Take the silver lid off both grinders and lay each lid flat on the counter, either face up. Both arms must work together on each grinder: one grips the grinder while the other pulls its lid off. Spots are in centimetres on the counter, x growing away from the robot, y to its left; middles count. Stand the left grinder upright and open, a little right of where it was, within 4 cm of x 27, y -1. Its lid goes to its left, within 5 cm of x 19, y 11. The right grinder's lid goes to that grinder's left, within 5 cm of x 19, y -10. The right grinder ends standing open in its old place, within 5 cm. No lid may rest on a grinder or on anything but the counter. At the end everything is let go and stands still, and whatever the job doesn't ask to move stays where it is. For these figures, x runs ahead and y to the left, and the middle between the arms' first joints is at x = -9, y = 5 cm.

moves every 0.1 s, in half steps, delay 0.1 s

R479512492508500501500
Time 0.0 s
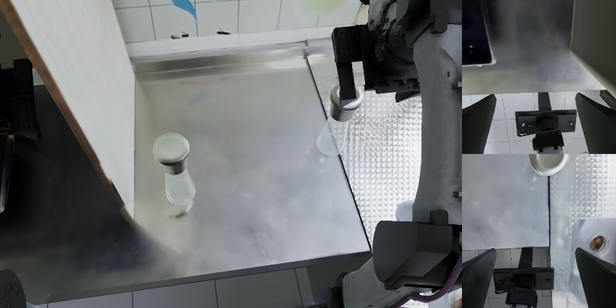C557 R554625360497588547599498510087 L417625340496589545599498513087

R460522485514498502500
R431534466524498504500
R410536455534498506500
R399544447537502506500
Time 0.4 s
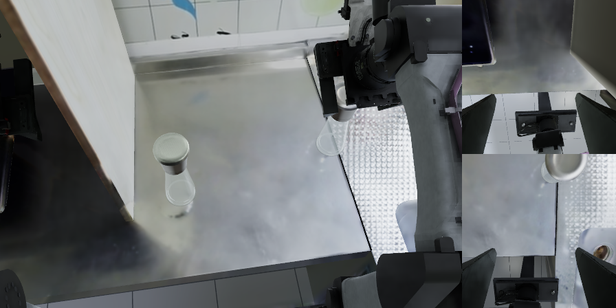C557 R546631359494584554599498514087 L417625340496589545599498513087

R399554449537506508500
R404562454535510510500
R410566457533514510500
R415566463535516510500
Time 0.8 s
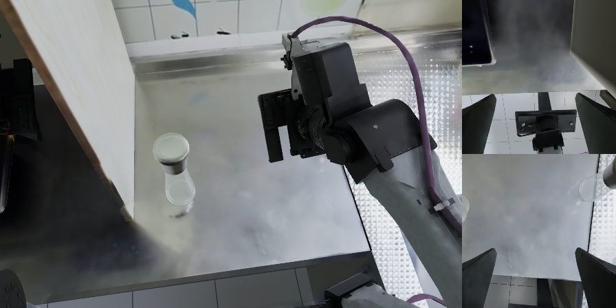C557 R524641350485570570597498523087 L417625340496589545599498513087

R420566468537518510500
R425566475539520511500
R427564478541520511500
R426566482541520511500
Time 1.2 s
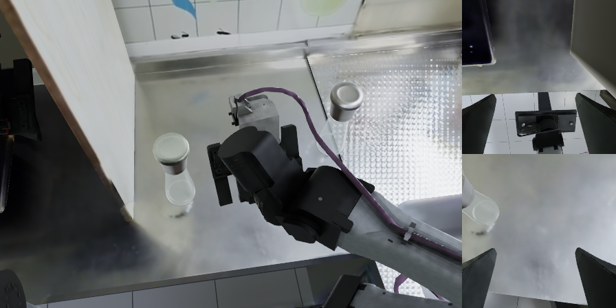C557 R504653343478554581596499527087 L417625340496589545599498513087

R428572484539518507500
R431576487539516507500
R433578487542514505500
R444580493540512503500
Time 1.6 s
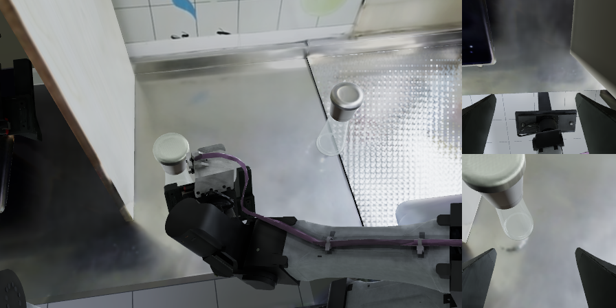C557 R485666339475534591597504526087 L417625340496589545599498513087

R456584497537510496500
R483576507531510485500
R500570512524508478500
R512542510516506478500
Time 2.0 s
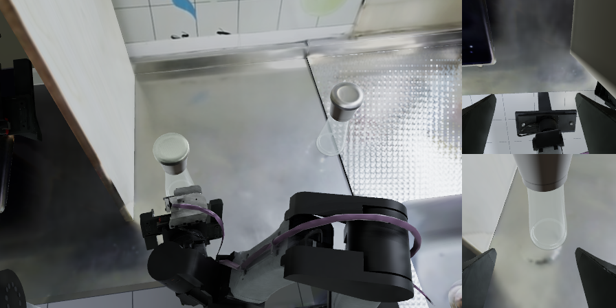C557 R473679338475514596597510524087 L417625340496589545599498513087

R517522505510504479500
R516504503506504487500
R510500500503504492500
R510504500501502494500
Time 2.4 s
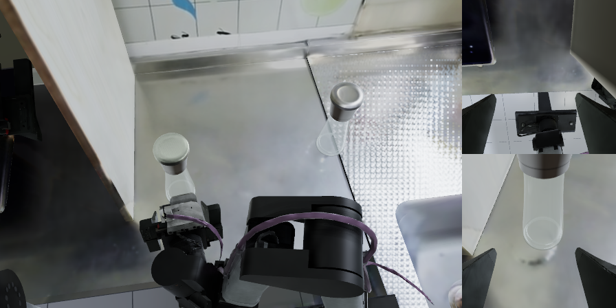C557 R474682339477511597597502523087 L417625340496589545599498513087

R508502499
R506502499
hold
hold
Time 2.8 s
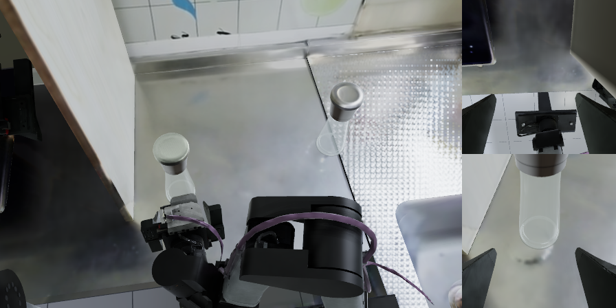C557 R475683339478511597598500522087 L417625340496589545599498513087

hold
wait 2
R498510514502500500500 L498496486508504501500
R495520530 L497494469518508503500
R492536547503500496500 L501482445532516503500
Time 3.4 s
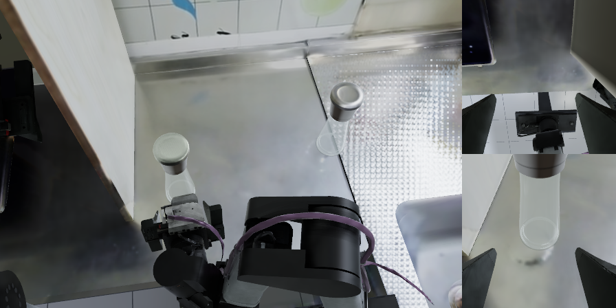C557 R475683340478510597598501522087 L417626340496589545599498513087

R489540563503498494500 L508468428544524505500
R479530567505496497500 L530458418550534504500
R466520569504494499500 L550458419552544503500
R464508559502492500500 L581454430551552500500
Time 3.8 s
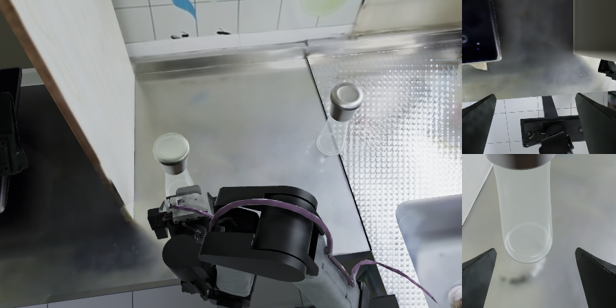C557 R476689349481508598598499519087 L417622327497578563600499507087

R467502549502492502500 L607452441549558498500
R472496532501492504500 L632450463543560497500
R477496518502492502500 L642448477537558496500
R480494513501494504500 L648452490523550494500
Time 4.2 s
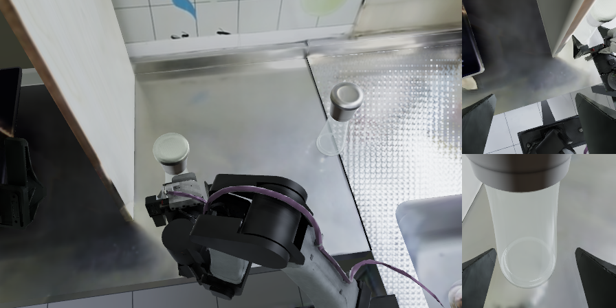C557 R474691355481508598598498520087 L432615316514561578598502481087

R482494511501496504500 L641460491510536489500
R484494512501498506460 L616476507494512489500
R484494512501498506460 L588480529489490492500
R488496510501498504460 L578476570490480498500
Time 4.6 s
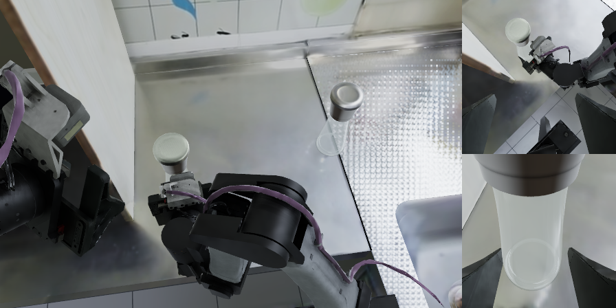C557 R473691356479508597598498521067 L461608313548554569581502442087

R493496507502498502460 L581476586491484503500
R506482511502504502460 L575480598491486505500
R517466517500510502460 L572482603491490505500
R541460533502522502490 L558496613489484506500
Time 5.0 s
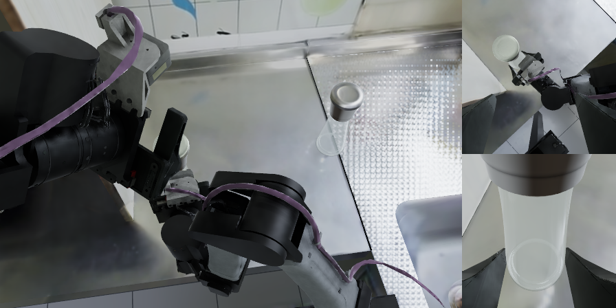C557 R472691357478508597598498522063 L477609328542564564584500445087

R563454545503534505490 L544504615489478506500
R578458554505542509490 L528528610487472508500
R582458554506546511490 L520548609484466510500
R580468554508548513490 L518568596483462507500
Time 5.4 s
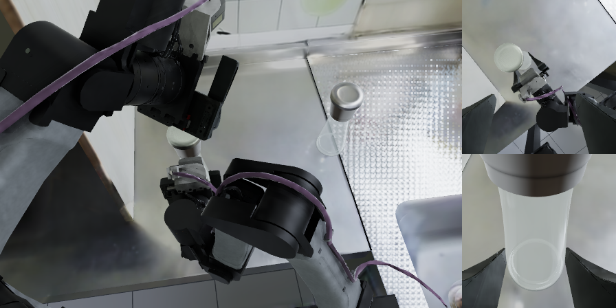C557 R482690364493511599599493508063 L487614347532573560588500452087

R578474554508548515490 L518580588483460507500
R560490540508538513490 L519586578485456506500
R546506528508530512490 L519586578487454504500
R524508512507518509490 L517578570490456500500
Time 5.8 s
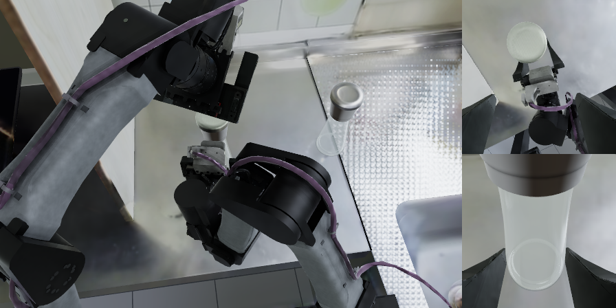C557 R493690372513509599599495488063 L491632360516584552595502468087

R513500504503512507490 L516568561492458499500
R510496502501508504490 L512548551496464499500
R508496501501508504490 L509532544498470498500
R508496499501508504490 L501510531502480498500
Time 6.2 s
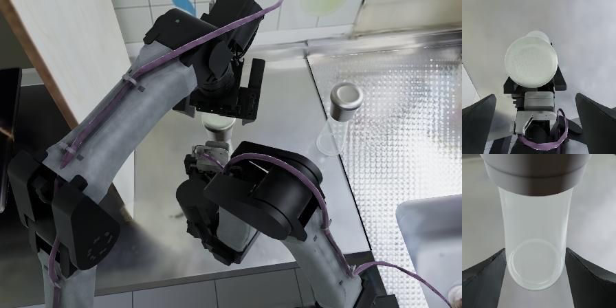C557 R494691373516508598599497484063 L495647367506589546599502485087

R508494499502506502490 L497496520504486499500
R508496499502506502490 L493486515506490499500
R506496499 L493486515508492499500
R504496499 L494488513506494499500
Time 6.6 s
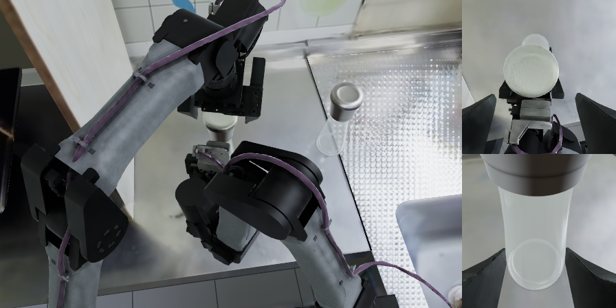C557 R495691373518508598598498482063 L496648369504589545599501490087

R502496500 L494490511506494501500
R500496500 L494490511506496499500
R498496500 L496492510
R498496500 L497494506
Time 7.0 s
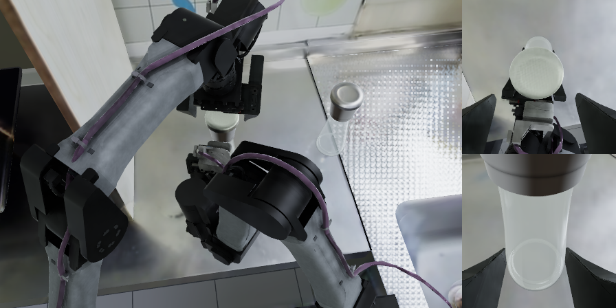C557 R496691373520508598598498480063 L495648370503588547600501492087

R498496502 L500496502
R498496500 L500496500
R498496500 L500496500
R498496500
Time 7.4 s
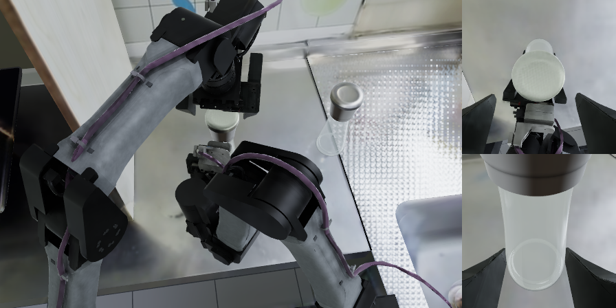C557 R496691373520508598598498480063 L495648371503588548600501492087

R498496500
hold
R498496500
R498496500
R498496500
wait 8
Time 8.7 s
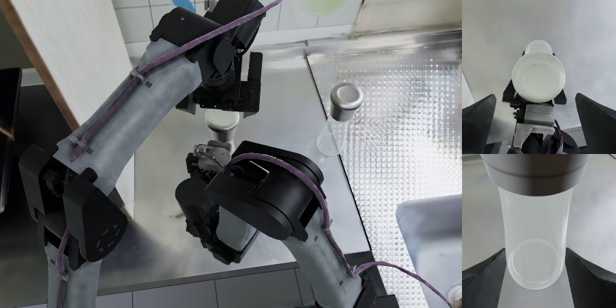C557 R496690373520507598598499480063 L495647371503588548600501492087

hold
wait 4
L505512507494500501500
L506522513492500501500
L509536518490500500500
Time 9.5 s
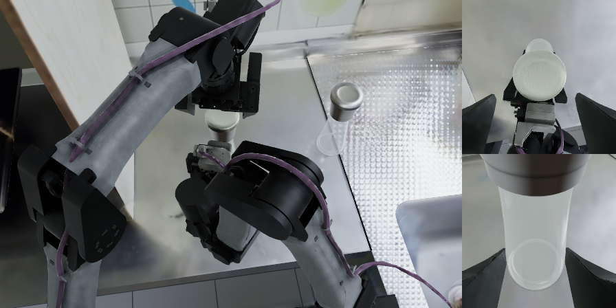C557 R496690373520507598598499480063 L494647370503588548600501492087

L512554522489500502500
L513560516489502502500
L512558514491502503500
L507550505491502503500
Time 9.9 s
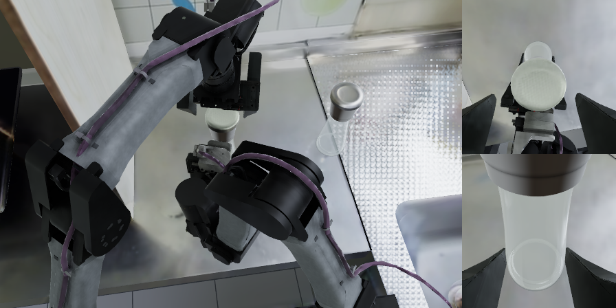C557 R496690373520507598598499480063 L495650373503588547600500493087

L504542503491502505500
L504532501493502505500
L504528503493502503500
L504528503493502503500
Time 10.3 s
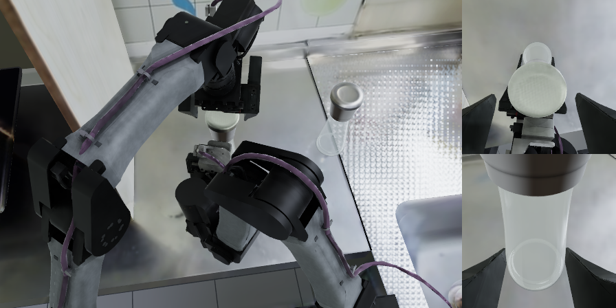C557 R496690373520507598598499480063 L495652373504589546600500493087

L504528503493502503500
L504526503493502503500
L502524502495500503500
L502514502
L500504500
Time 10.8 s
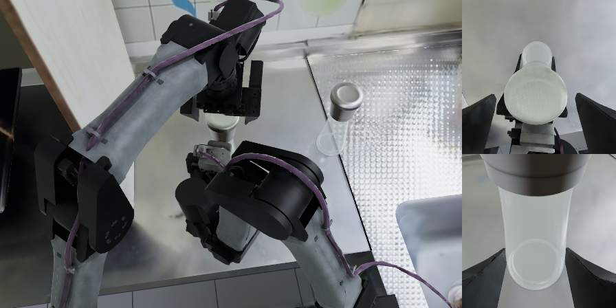C557 R496690373520507598598499480063 L495656373503590543600501492087

hold
hold
L500498500500500500460
L500498500500500500460
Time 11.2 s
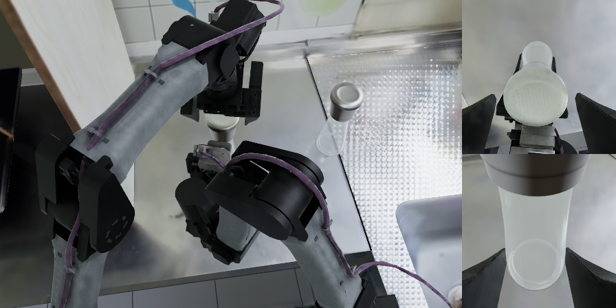C557 R496690373520507598598499480063 L495656373503590543600501492079

L500498502500500500460
L500498502500500500460
L500490502500500500460
L500480502500500500460
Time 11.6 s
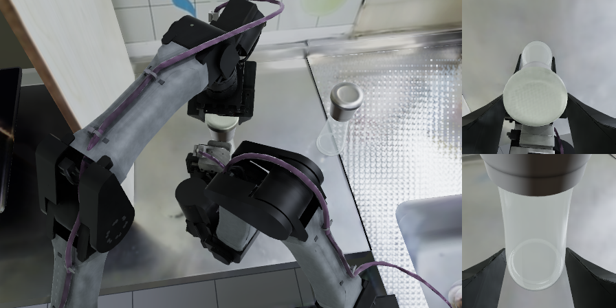C557 R496690373519507598598499481063 L496656373503590543600501492064

L500466502
L500454502
L502442502
R502508500 L501432504507500497490
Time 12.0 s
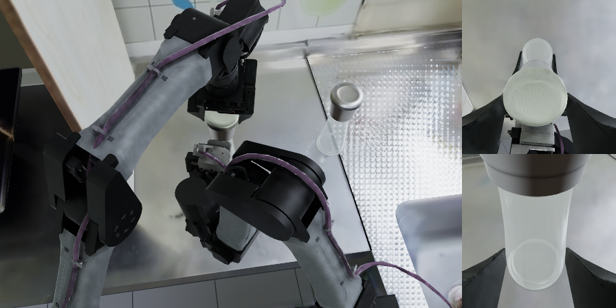C557 R495689373519507598598500481063 L495654373501592540600503492064

R504512501 L497426504513498494490
R506512501 L491422507519498493490
R504512501 L468436497517492497490
R504512501 L449430489517488497490
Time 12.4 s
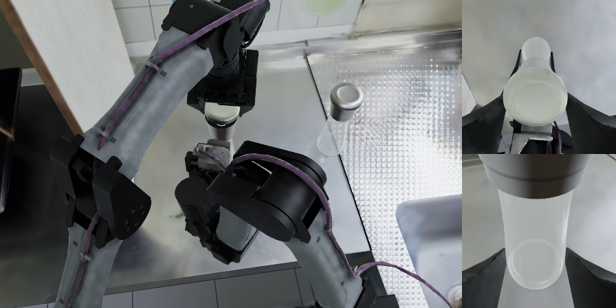C557 R495689373519507598598500481063 L496650373501591540600502492064

R504510501 L425430477517482497490
R504506501 L414434471517480497490
R502502500500500500526 L411450463512478498490
R502502500500500500526 L414464459511478498490
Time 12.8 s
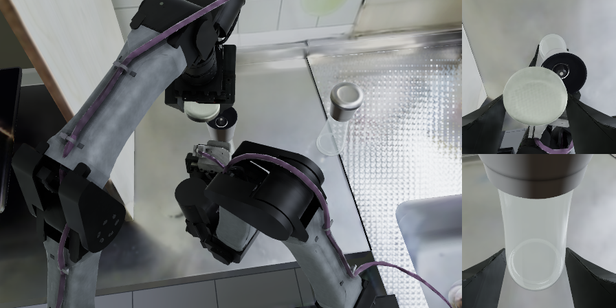C557 R495690373519507598598499481064 L485644370498590544600502499064

R500498474496498501522 L424480447506480499490
R499496447489498502500 L433486438506482499490
R523476421477492506500 L452500433507486497490
R538448407472484522500 L465512431507488497490
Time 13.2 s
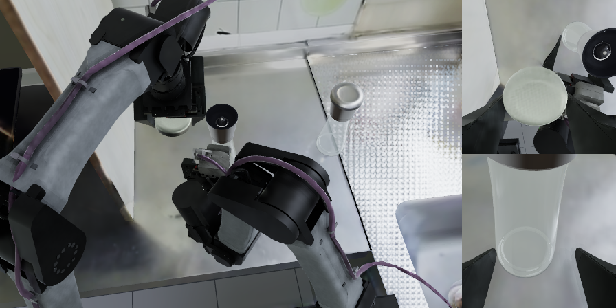C557 R498693368520514597598489481087 L474645362494590543600503508064

R566430422468484533500 L478530439505490497490
R572424443467484539500 L487542447502492498490
R575420462463490536500 L495554459502494498490
R576420470463494530500 L500560465
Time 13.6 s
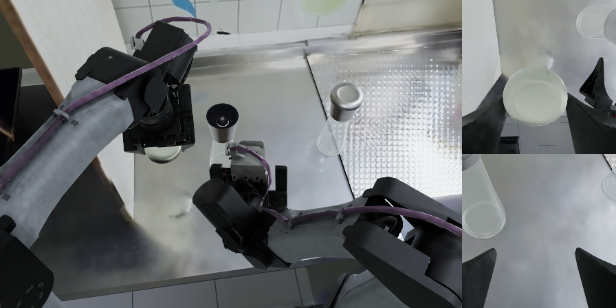C557 R515681355516535592599488487087 L469654353493591541599502512064

R563410486463498528500 L501560472506498499490
R550388506469500529500 L500560476506498499490
R546380528471502528500 L499560482506498499490
R548384540470500521500 L498562486
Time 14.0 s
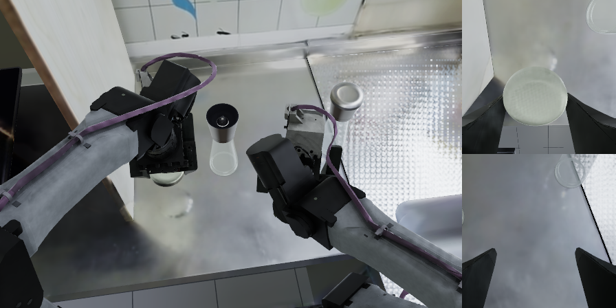C557 R533668353520557580598494479087 L470668350493591541599502513064

R545390558471500517500 L498562488
R543398570471498515500 L500564488
R542412586471498515500 L500566490
R544422599475500514500 L500570490
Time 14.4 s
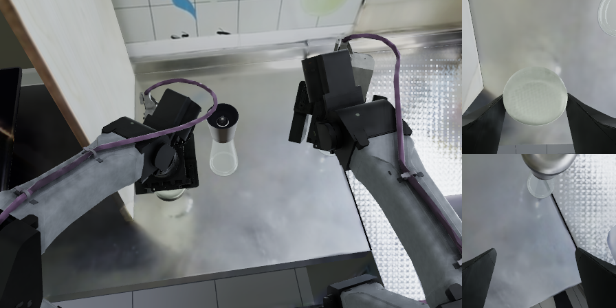C557 R546650362524573564595496468087 L470681349494590543599500513064

R537454604482500513500 L498568489
R532482603486500512500 L498564489
R517506580490498509500 L499548492
R508518562495496507500 L499536492
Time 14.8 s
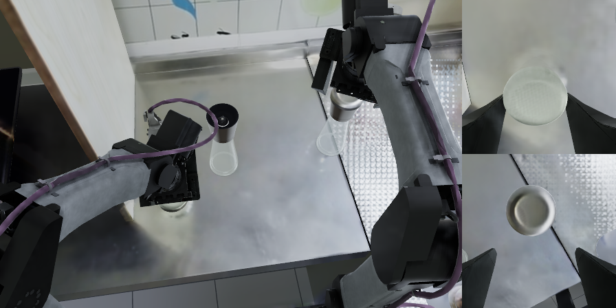C557 R556645379524581553592497462087 L469692349494590543599500513064

R497508532499494504500 L499520492
R494492521504494503500 L501508494
R492482513506494503500 L503502496
R492482511506494503500
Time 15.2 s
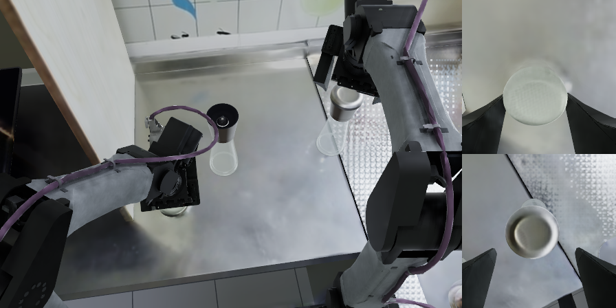C557 R557649384523584550592497461087 L469695348494590542599501513064

R492486509504494503500
R492488509504494503500
R495490507504494501500
R497496504
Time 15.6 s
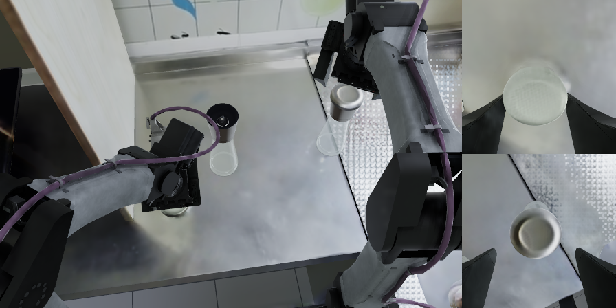C557 R556647385522583552593499462087 L469696348494590543599501513064

hold
hold
hold
hold
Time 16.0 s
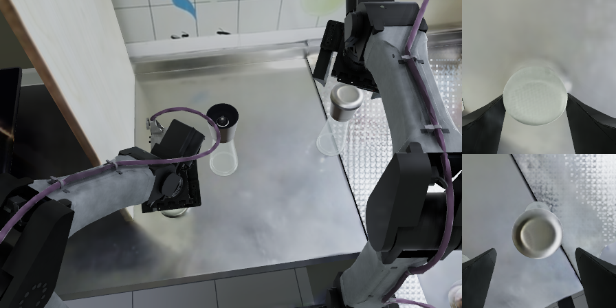C557 R556647385521583552593499464087 L469696348493590543599501514064

L500498500500500500514
L500498500500500500513
L500498500500500500512
hold
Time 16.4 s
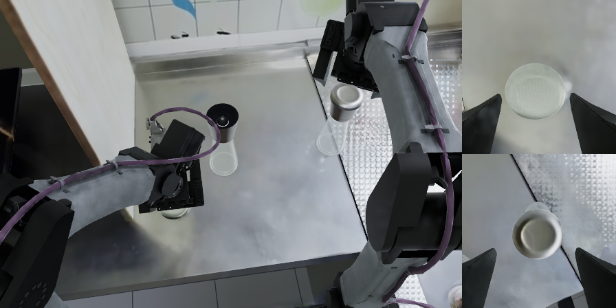C557 R556647385521583552593499464087 L469696348493590543599501514075

hold
hold
L504474499502502500500
L509450495504506501500
L539426496520518499500
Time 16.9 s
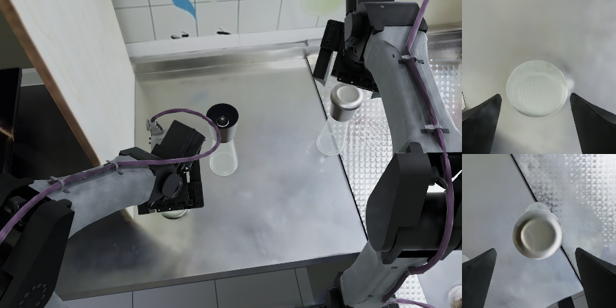C557 R556647385521583552593499464087 L469696346491591541599503513075

L572406508539532494500
L601418515550540494511
L605444513551542496511
L604476511546540502507
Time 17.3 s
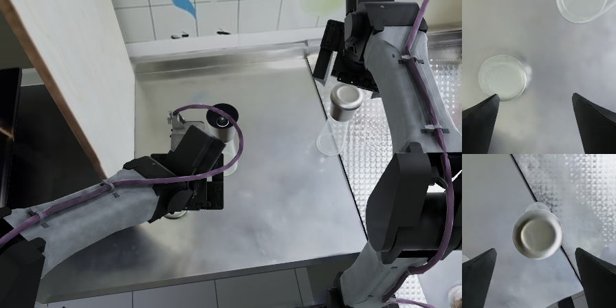C557 R556647385521583552593499464087 L483683347505580560600497496083

L603492515546540506500
L609498528546536504500
L606516532541534507500
L603524538539530507500
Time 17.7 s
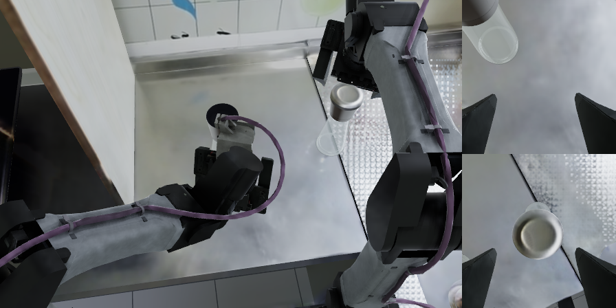C557 R556647385521583552593499464087 L506678351526557578596493473086

L605524542538528504500
L607524550538526502500
L616514560541524499500
L619504566541520495500
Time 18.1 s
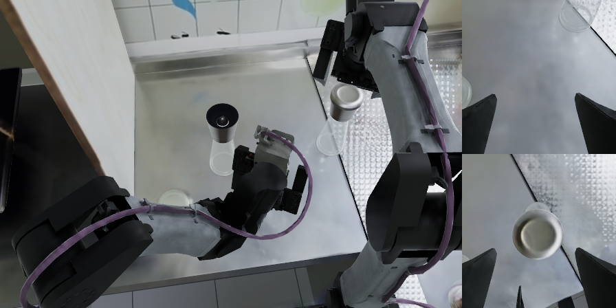C557 R556647385521583552593499464087 L525682358540536585591495459086

L617506566540518492500
L596508559533514495500
L575510547527510498500
L548504528516508501500
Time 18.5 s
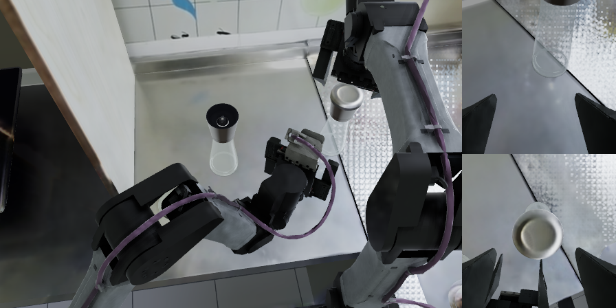C557 R556647385521583552593499464087 L541683369546514588589498454086

L530498515510508502500
L521494508506508501500
L521492506506508501500
L519496505504508501500
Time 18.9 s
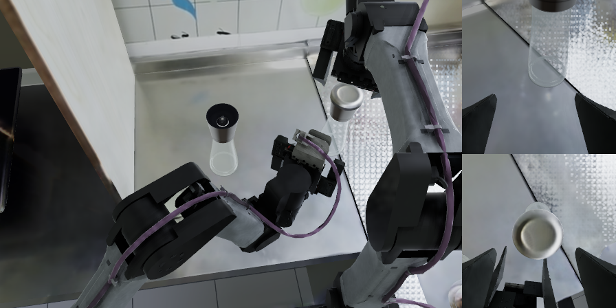C557 R556647385521583552593499464087 L544684371547511588588500453086

L517496505504506501500
L514500502502506500500
L508500501
L504500501
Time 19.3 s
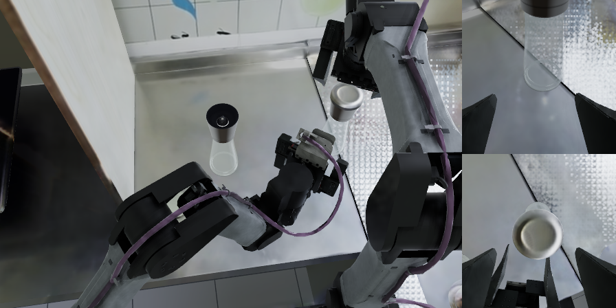C557 R556647385521583552593499464087 L546683371549510587587501451086

hold
hold
hold
hold
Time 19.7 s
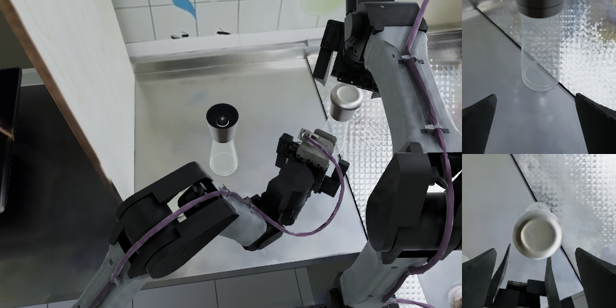C557 R556647385521583552593499464087 L547683371550510586587501450086

L510510516502498498500
L522520528
L532530542
L533534548502500500500
L531526558
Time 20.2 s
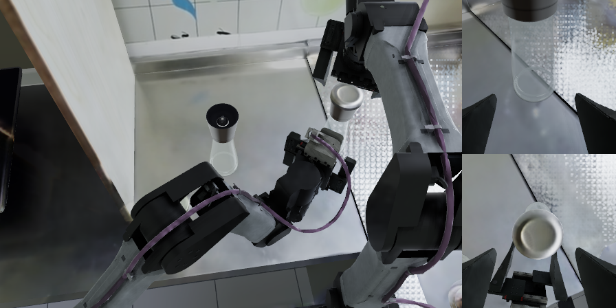C557 R556647385521583552593499464087 L552686375550507586586500450086

L528524563502498500500
R503512505 L521516554
R505526509 L517508543
R505542507 L506506525
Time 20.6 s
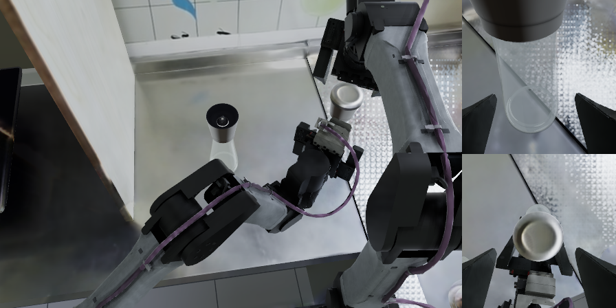C557 R556646387521581554593500464087 L558689384550505587587500450086

R505562497490500500500 L500502514
R502564490490500500500 L495506507
R502562490490498500500 L493508507
R500550488490498500500 L493510507499500504460
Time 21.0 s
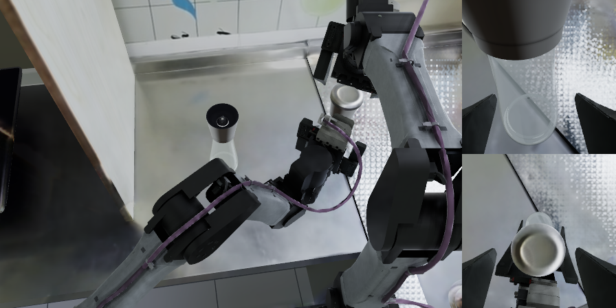C557 R557651389522580555593501463087 L559689386550505586587500450086

R498534488490498500500 L493510507499500504460
R498526489492498501500 L493508505500500502460
R498524489492498501500 L496506501498498502460
R498524489492498501500 L496506501498498502460
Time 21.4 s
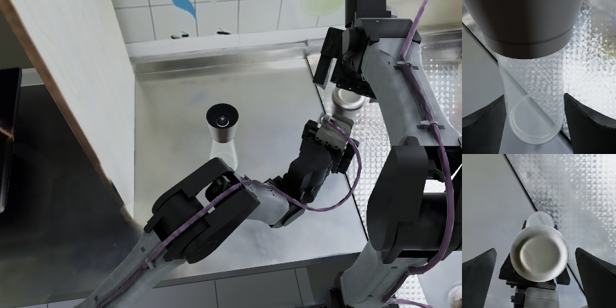C557 R557653388522581555593500463087 L559689386550505586586501450061

R496524489492498501500 L496506501498498500460
R497522491492498501500 L496506501
R497516493 L496506501
R496512497 L496506501
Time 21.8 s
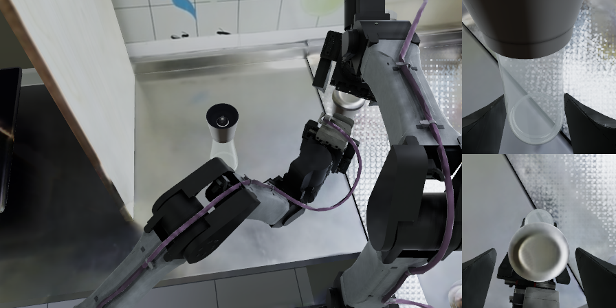C557 R557655387522582553593500463087 L559689386550505586586501450061

R496512497 L496506501
R496510497 L498506502
R496508497 L498506500
R498508500 L498506500
R498506502 L498506500
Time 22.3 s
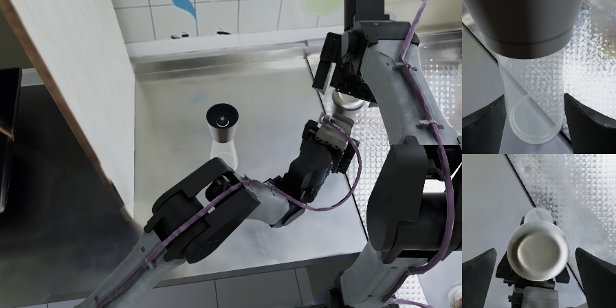C557 R557655387521582553593499463087 L559689386550505586586501450061

R498504502 L498506500
L498506500
L498506500
L498506500
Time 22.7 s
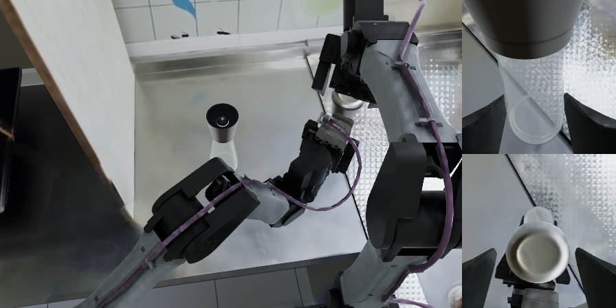C557 R557656387521583552593499463087 L559689386550505586586500450061

L498506500
L498504500
L498504500
L498504500
L498504500
L498504500
L498504500
L498504500
L498504500
L498504500
L498504500
L498504500
L498504500
R502498500502500500460 L498504500
R502500498502500500460 L498504500
R502500498502500500460 L498504500
R500500498502500500460 L498504500
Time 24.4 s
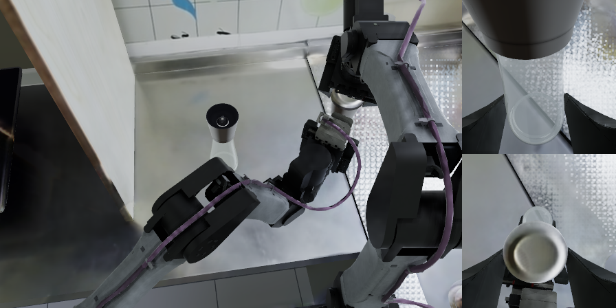C557 R557656387522583552593499463064 L559689387550505586587500450061

R500490498502500500460 L498504500
R500482498502498500460 L498504500
R500468498 L498504500
R500454500 L498504500
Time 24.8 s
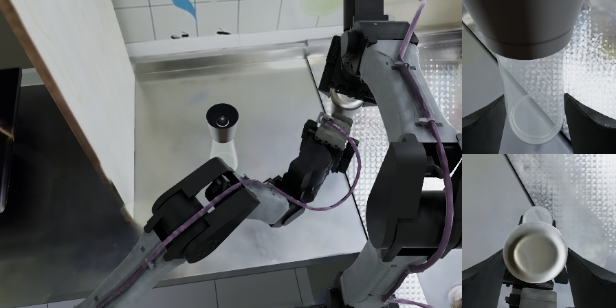C557 R557656387521583551593499463064 L559689387550505586587500450061

R501440504 L498504500
R503428509508500499490 L498506500
R504422513512500498490 L498506498
R504436511511500498490 L498506498
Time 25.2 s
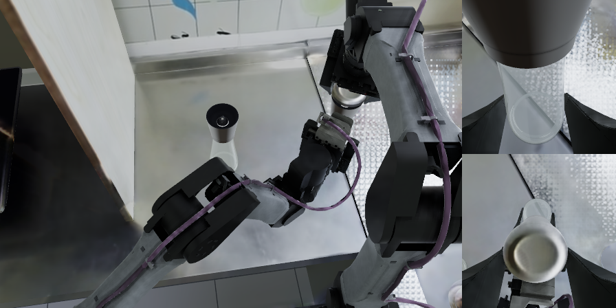C557 R557650386520585549593499464064 L559689387550505586587500450061

R505454507506500499490 L498506498
R505462507 L498506498
R505468509 L498506498
R505470507 L498506498
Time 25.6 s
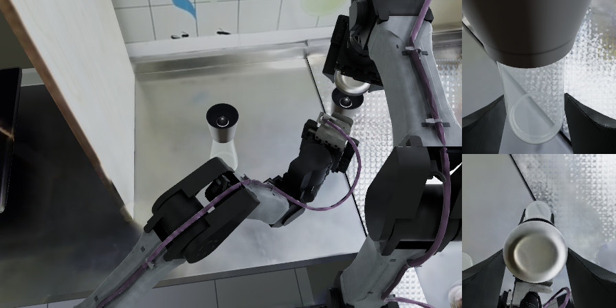C557 R557644386520584550593499464064 L559689387550505586587500450061

R503474507 L500506498500500502527
R505476507 L500506498500500502527
R496480499 L484498475497502504523
R487484492 L477458454498502498500
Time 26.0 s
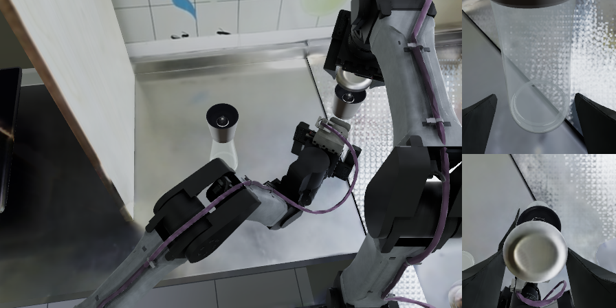C557 R557642386520584551593499464064 L557694386549509587587501451086

R471486477504498499490 L452442421493504503500
R458486463504496499490 L438432400491506505500
R445488442506496499490 L430420387489508506500
R442486432508498499490 L430410383487510504500
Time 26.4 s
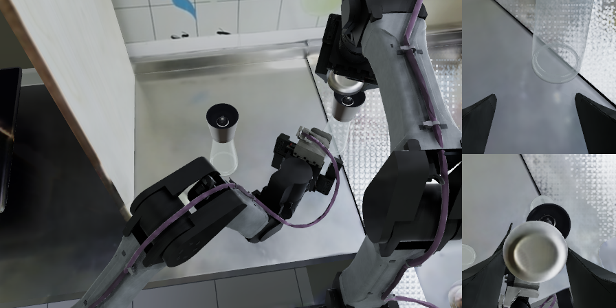C557 R552643383518585550595498468064 L543694375547520586587503451086

R441492429508500499490 L430400385486512500500
R442500432508500499490 L431390391487512496500
R446514434506502499490 L436380396487514492500
R448520437506502499490 L442374399488516490500
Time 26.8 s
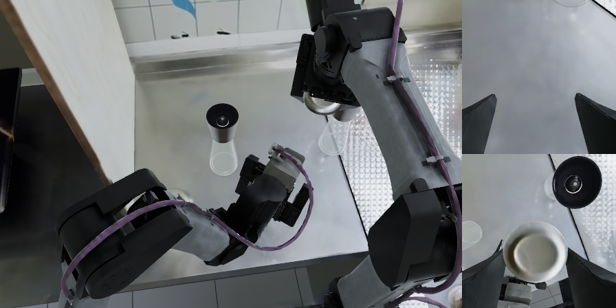C557 R540644372516584551596498474064 L523692355544541580586508449086

R453528443508504499490 L444376399488518490500
R454536446510504502490 L442382399486520489500
R462548451510506502490 L440390401483520491500
R467556456508506501490 L437396402483520491500
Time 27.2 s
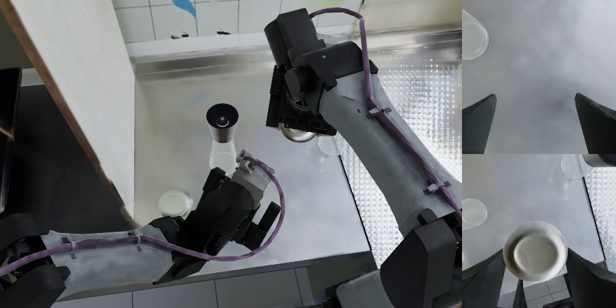C557 R530651362514584552598498478064 L504683337541558570582509444086

R476564463508508499490 L438400409483520491500
R481568468506508499490 L438406411483520491500
R488574476506508499490 L453414429488518490500
R491576482508506501490 L472412447494516487500
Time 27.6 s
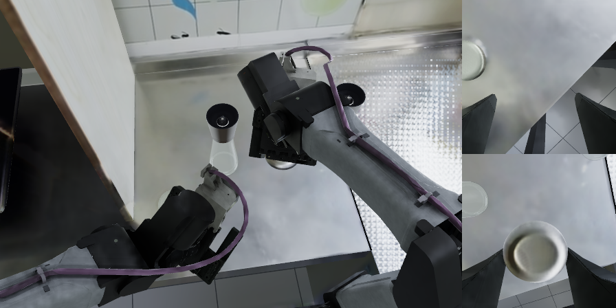C557 R523664356513584552598497479064 L486678319537575555578507438086

R496578487508506501490 L504414476503514480500
R500580488506506499490 L525420498510512475500
R503580492504506499490 L533430508512510476500
R505586495502506498490 L531436507512508478500
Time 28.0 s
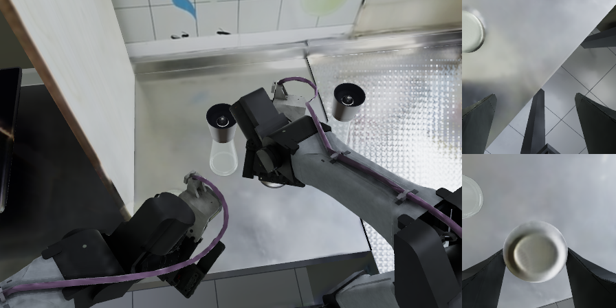C557 R521678355512583554598500479064 L480675314537579549576504435086

R509584495501504496490 L529436509513508480500
R509578493499504496490 L529436509513508480500
R509560495 L523446508511506482500
R509546495 L516468503506504489500
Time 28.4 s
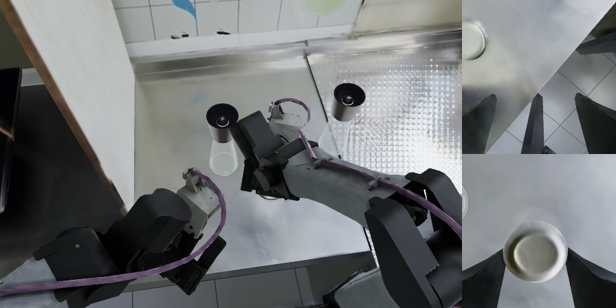C557 R521691355512583554598500478064 L482670314543575551575502434086

R509526495 L510486502503502494500
R509514495 L506494501
R509506497 L504496501
R509506497
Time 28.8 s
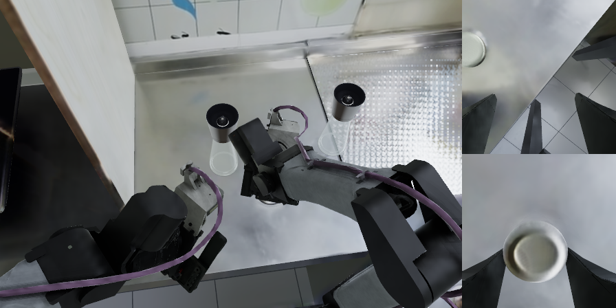C557 R521695355513583554598499478064 L484667315546572552574501433086

R509506497
R509506497
R506502499
hold
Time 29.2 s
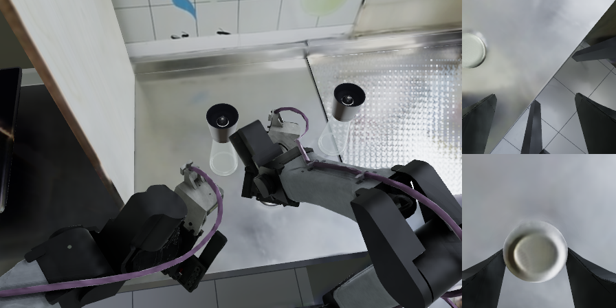C557 R521696355513583554597499478064 L484667315546572552574501433086

hold
hold
hold
hold
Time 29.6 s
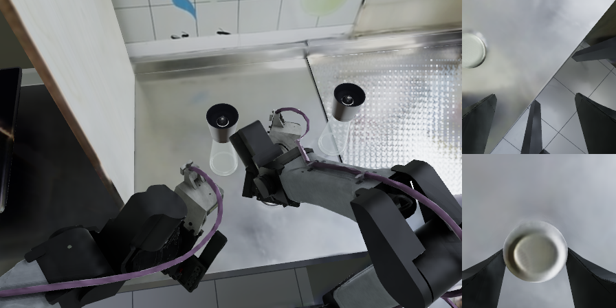C557 R522695355515583554597498476064 L484667315546572552574501433086

R498500500502500500525
R498500500502500500525
R500500498500500500522
hold
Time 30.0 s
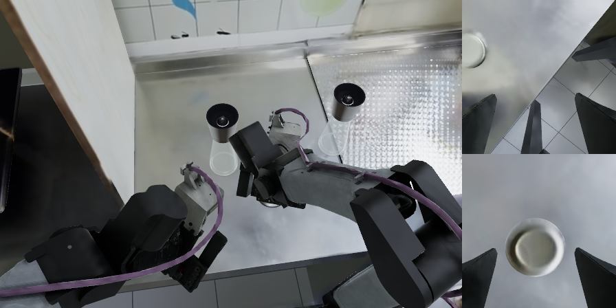C557 R522696355515582555597498476087 L484667315546572552574501433086

hold
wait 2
R494478499
R490458496
R481424495
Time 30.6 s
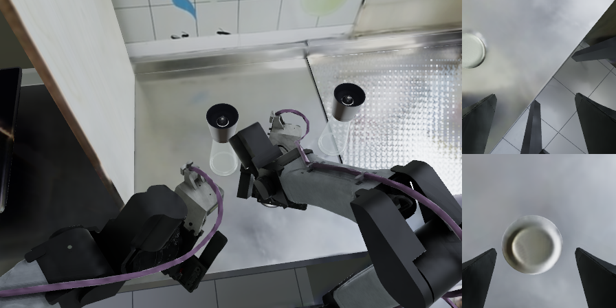C557 R523696353516584552597496476087 L484667315546572552574501433086

R472398499509500506500
R472384497515500509500
R477386490515502509500
R484400485511504508500
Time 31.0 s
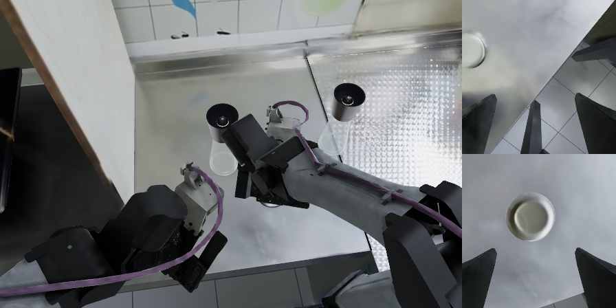C557 R521683348517584551597494478087 L484667315546572552574501433086

R486412488511504508500
R486438500511504508500
R487460508511502508500
R490474512507502505500
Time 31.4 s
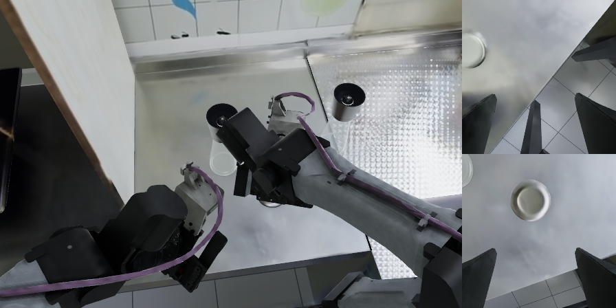C557 R521673344516583553597496478087 L484667315546572552574501433086

R492478511505502505500
R490478511505502505500
R492478511505500505500
R492482509
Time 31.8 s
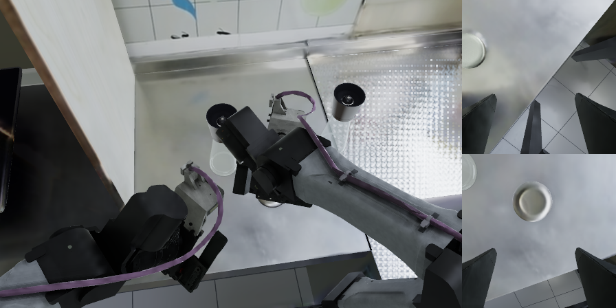C557 R520672344515583554597497477087 L484667315546572552574501433086

R497488506
R497492504
R500496502
hold
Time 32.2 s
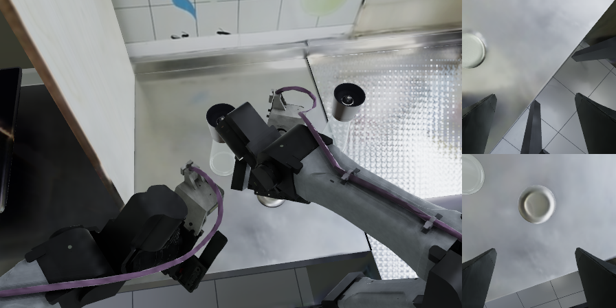C557 R519670345514582555597499477087 L484667315546572552574501433086

hold
hold
hold
hold
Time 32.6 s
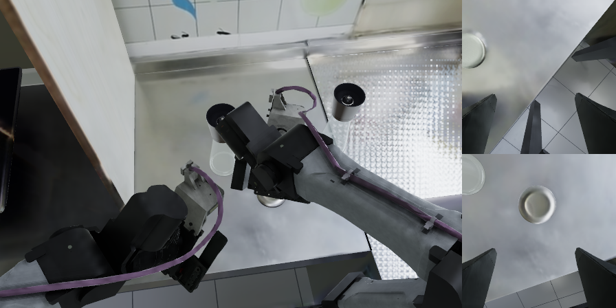C557 R519670345514582555597499477087 L484667315546572552574501433086

hold
hold
hold
hold
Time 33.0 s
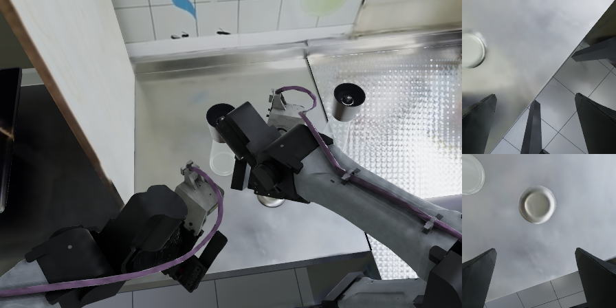C557 R519670345514582555597499477087 L484667315546572552574501433086

hold
hold
hold
hold
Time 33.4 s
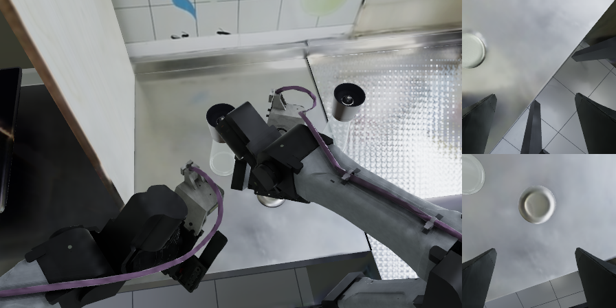C557 R519670345514582555597499477087 L484667315546572552574501433086

done
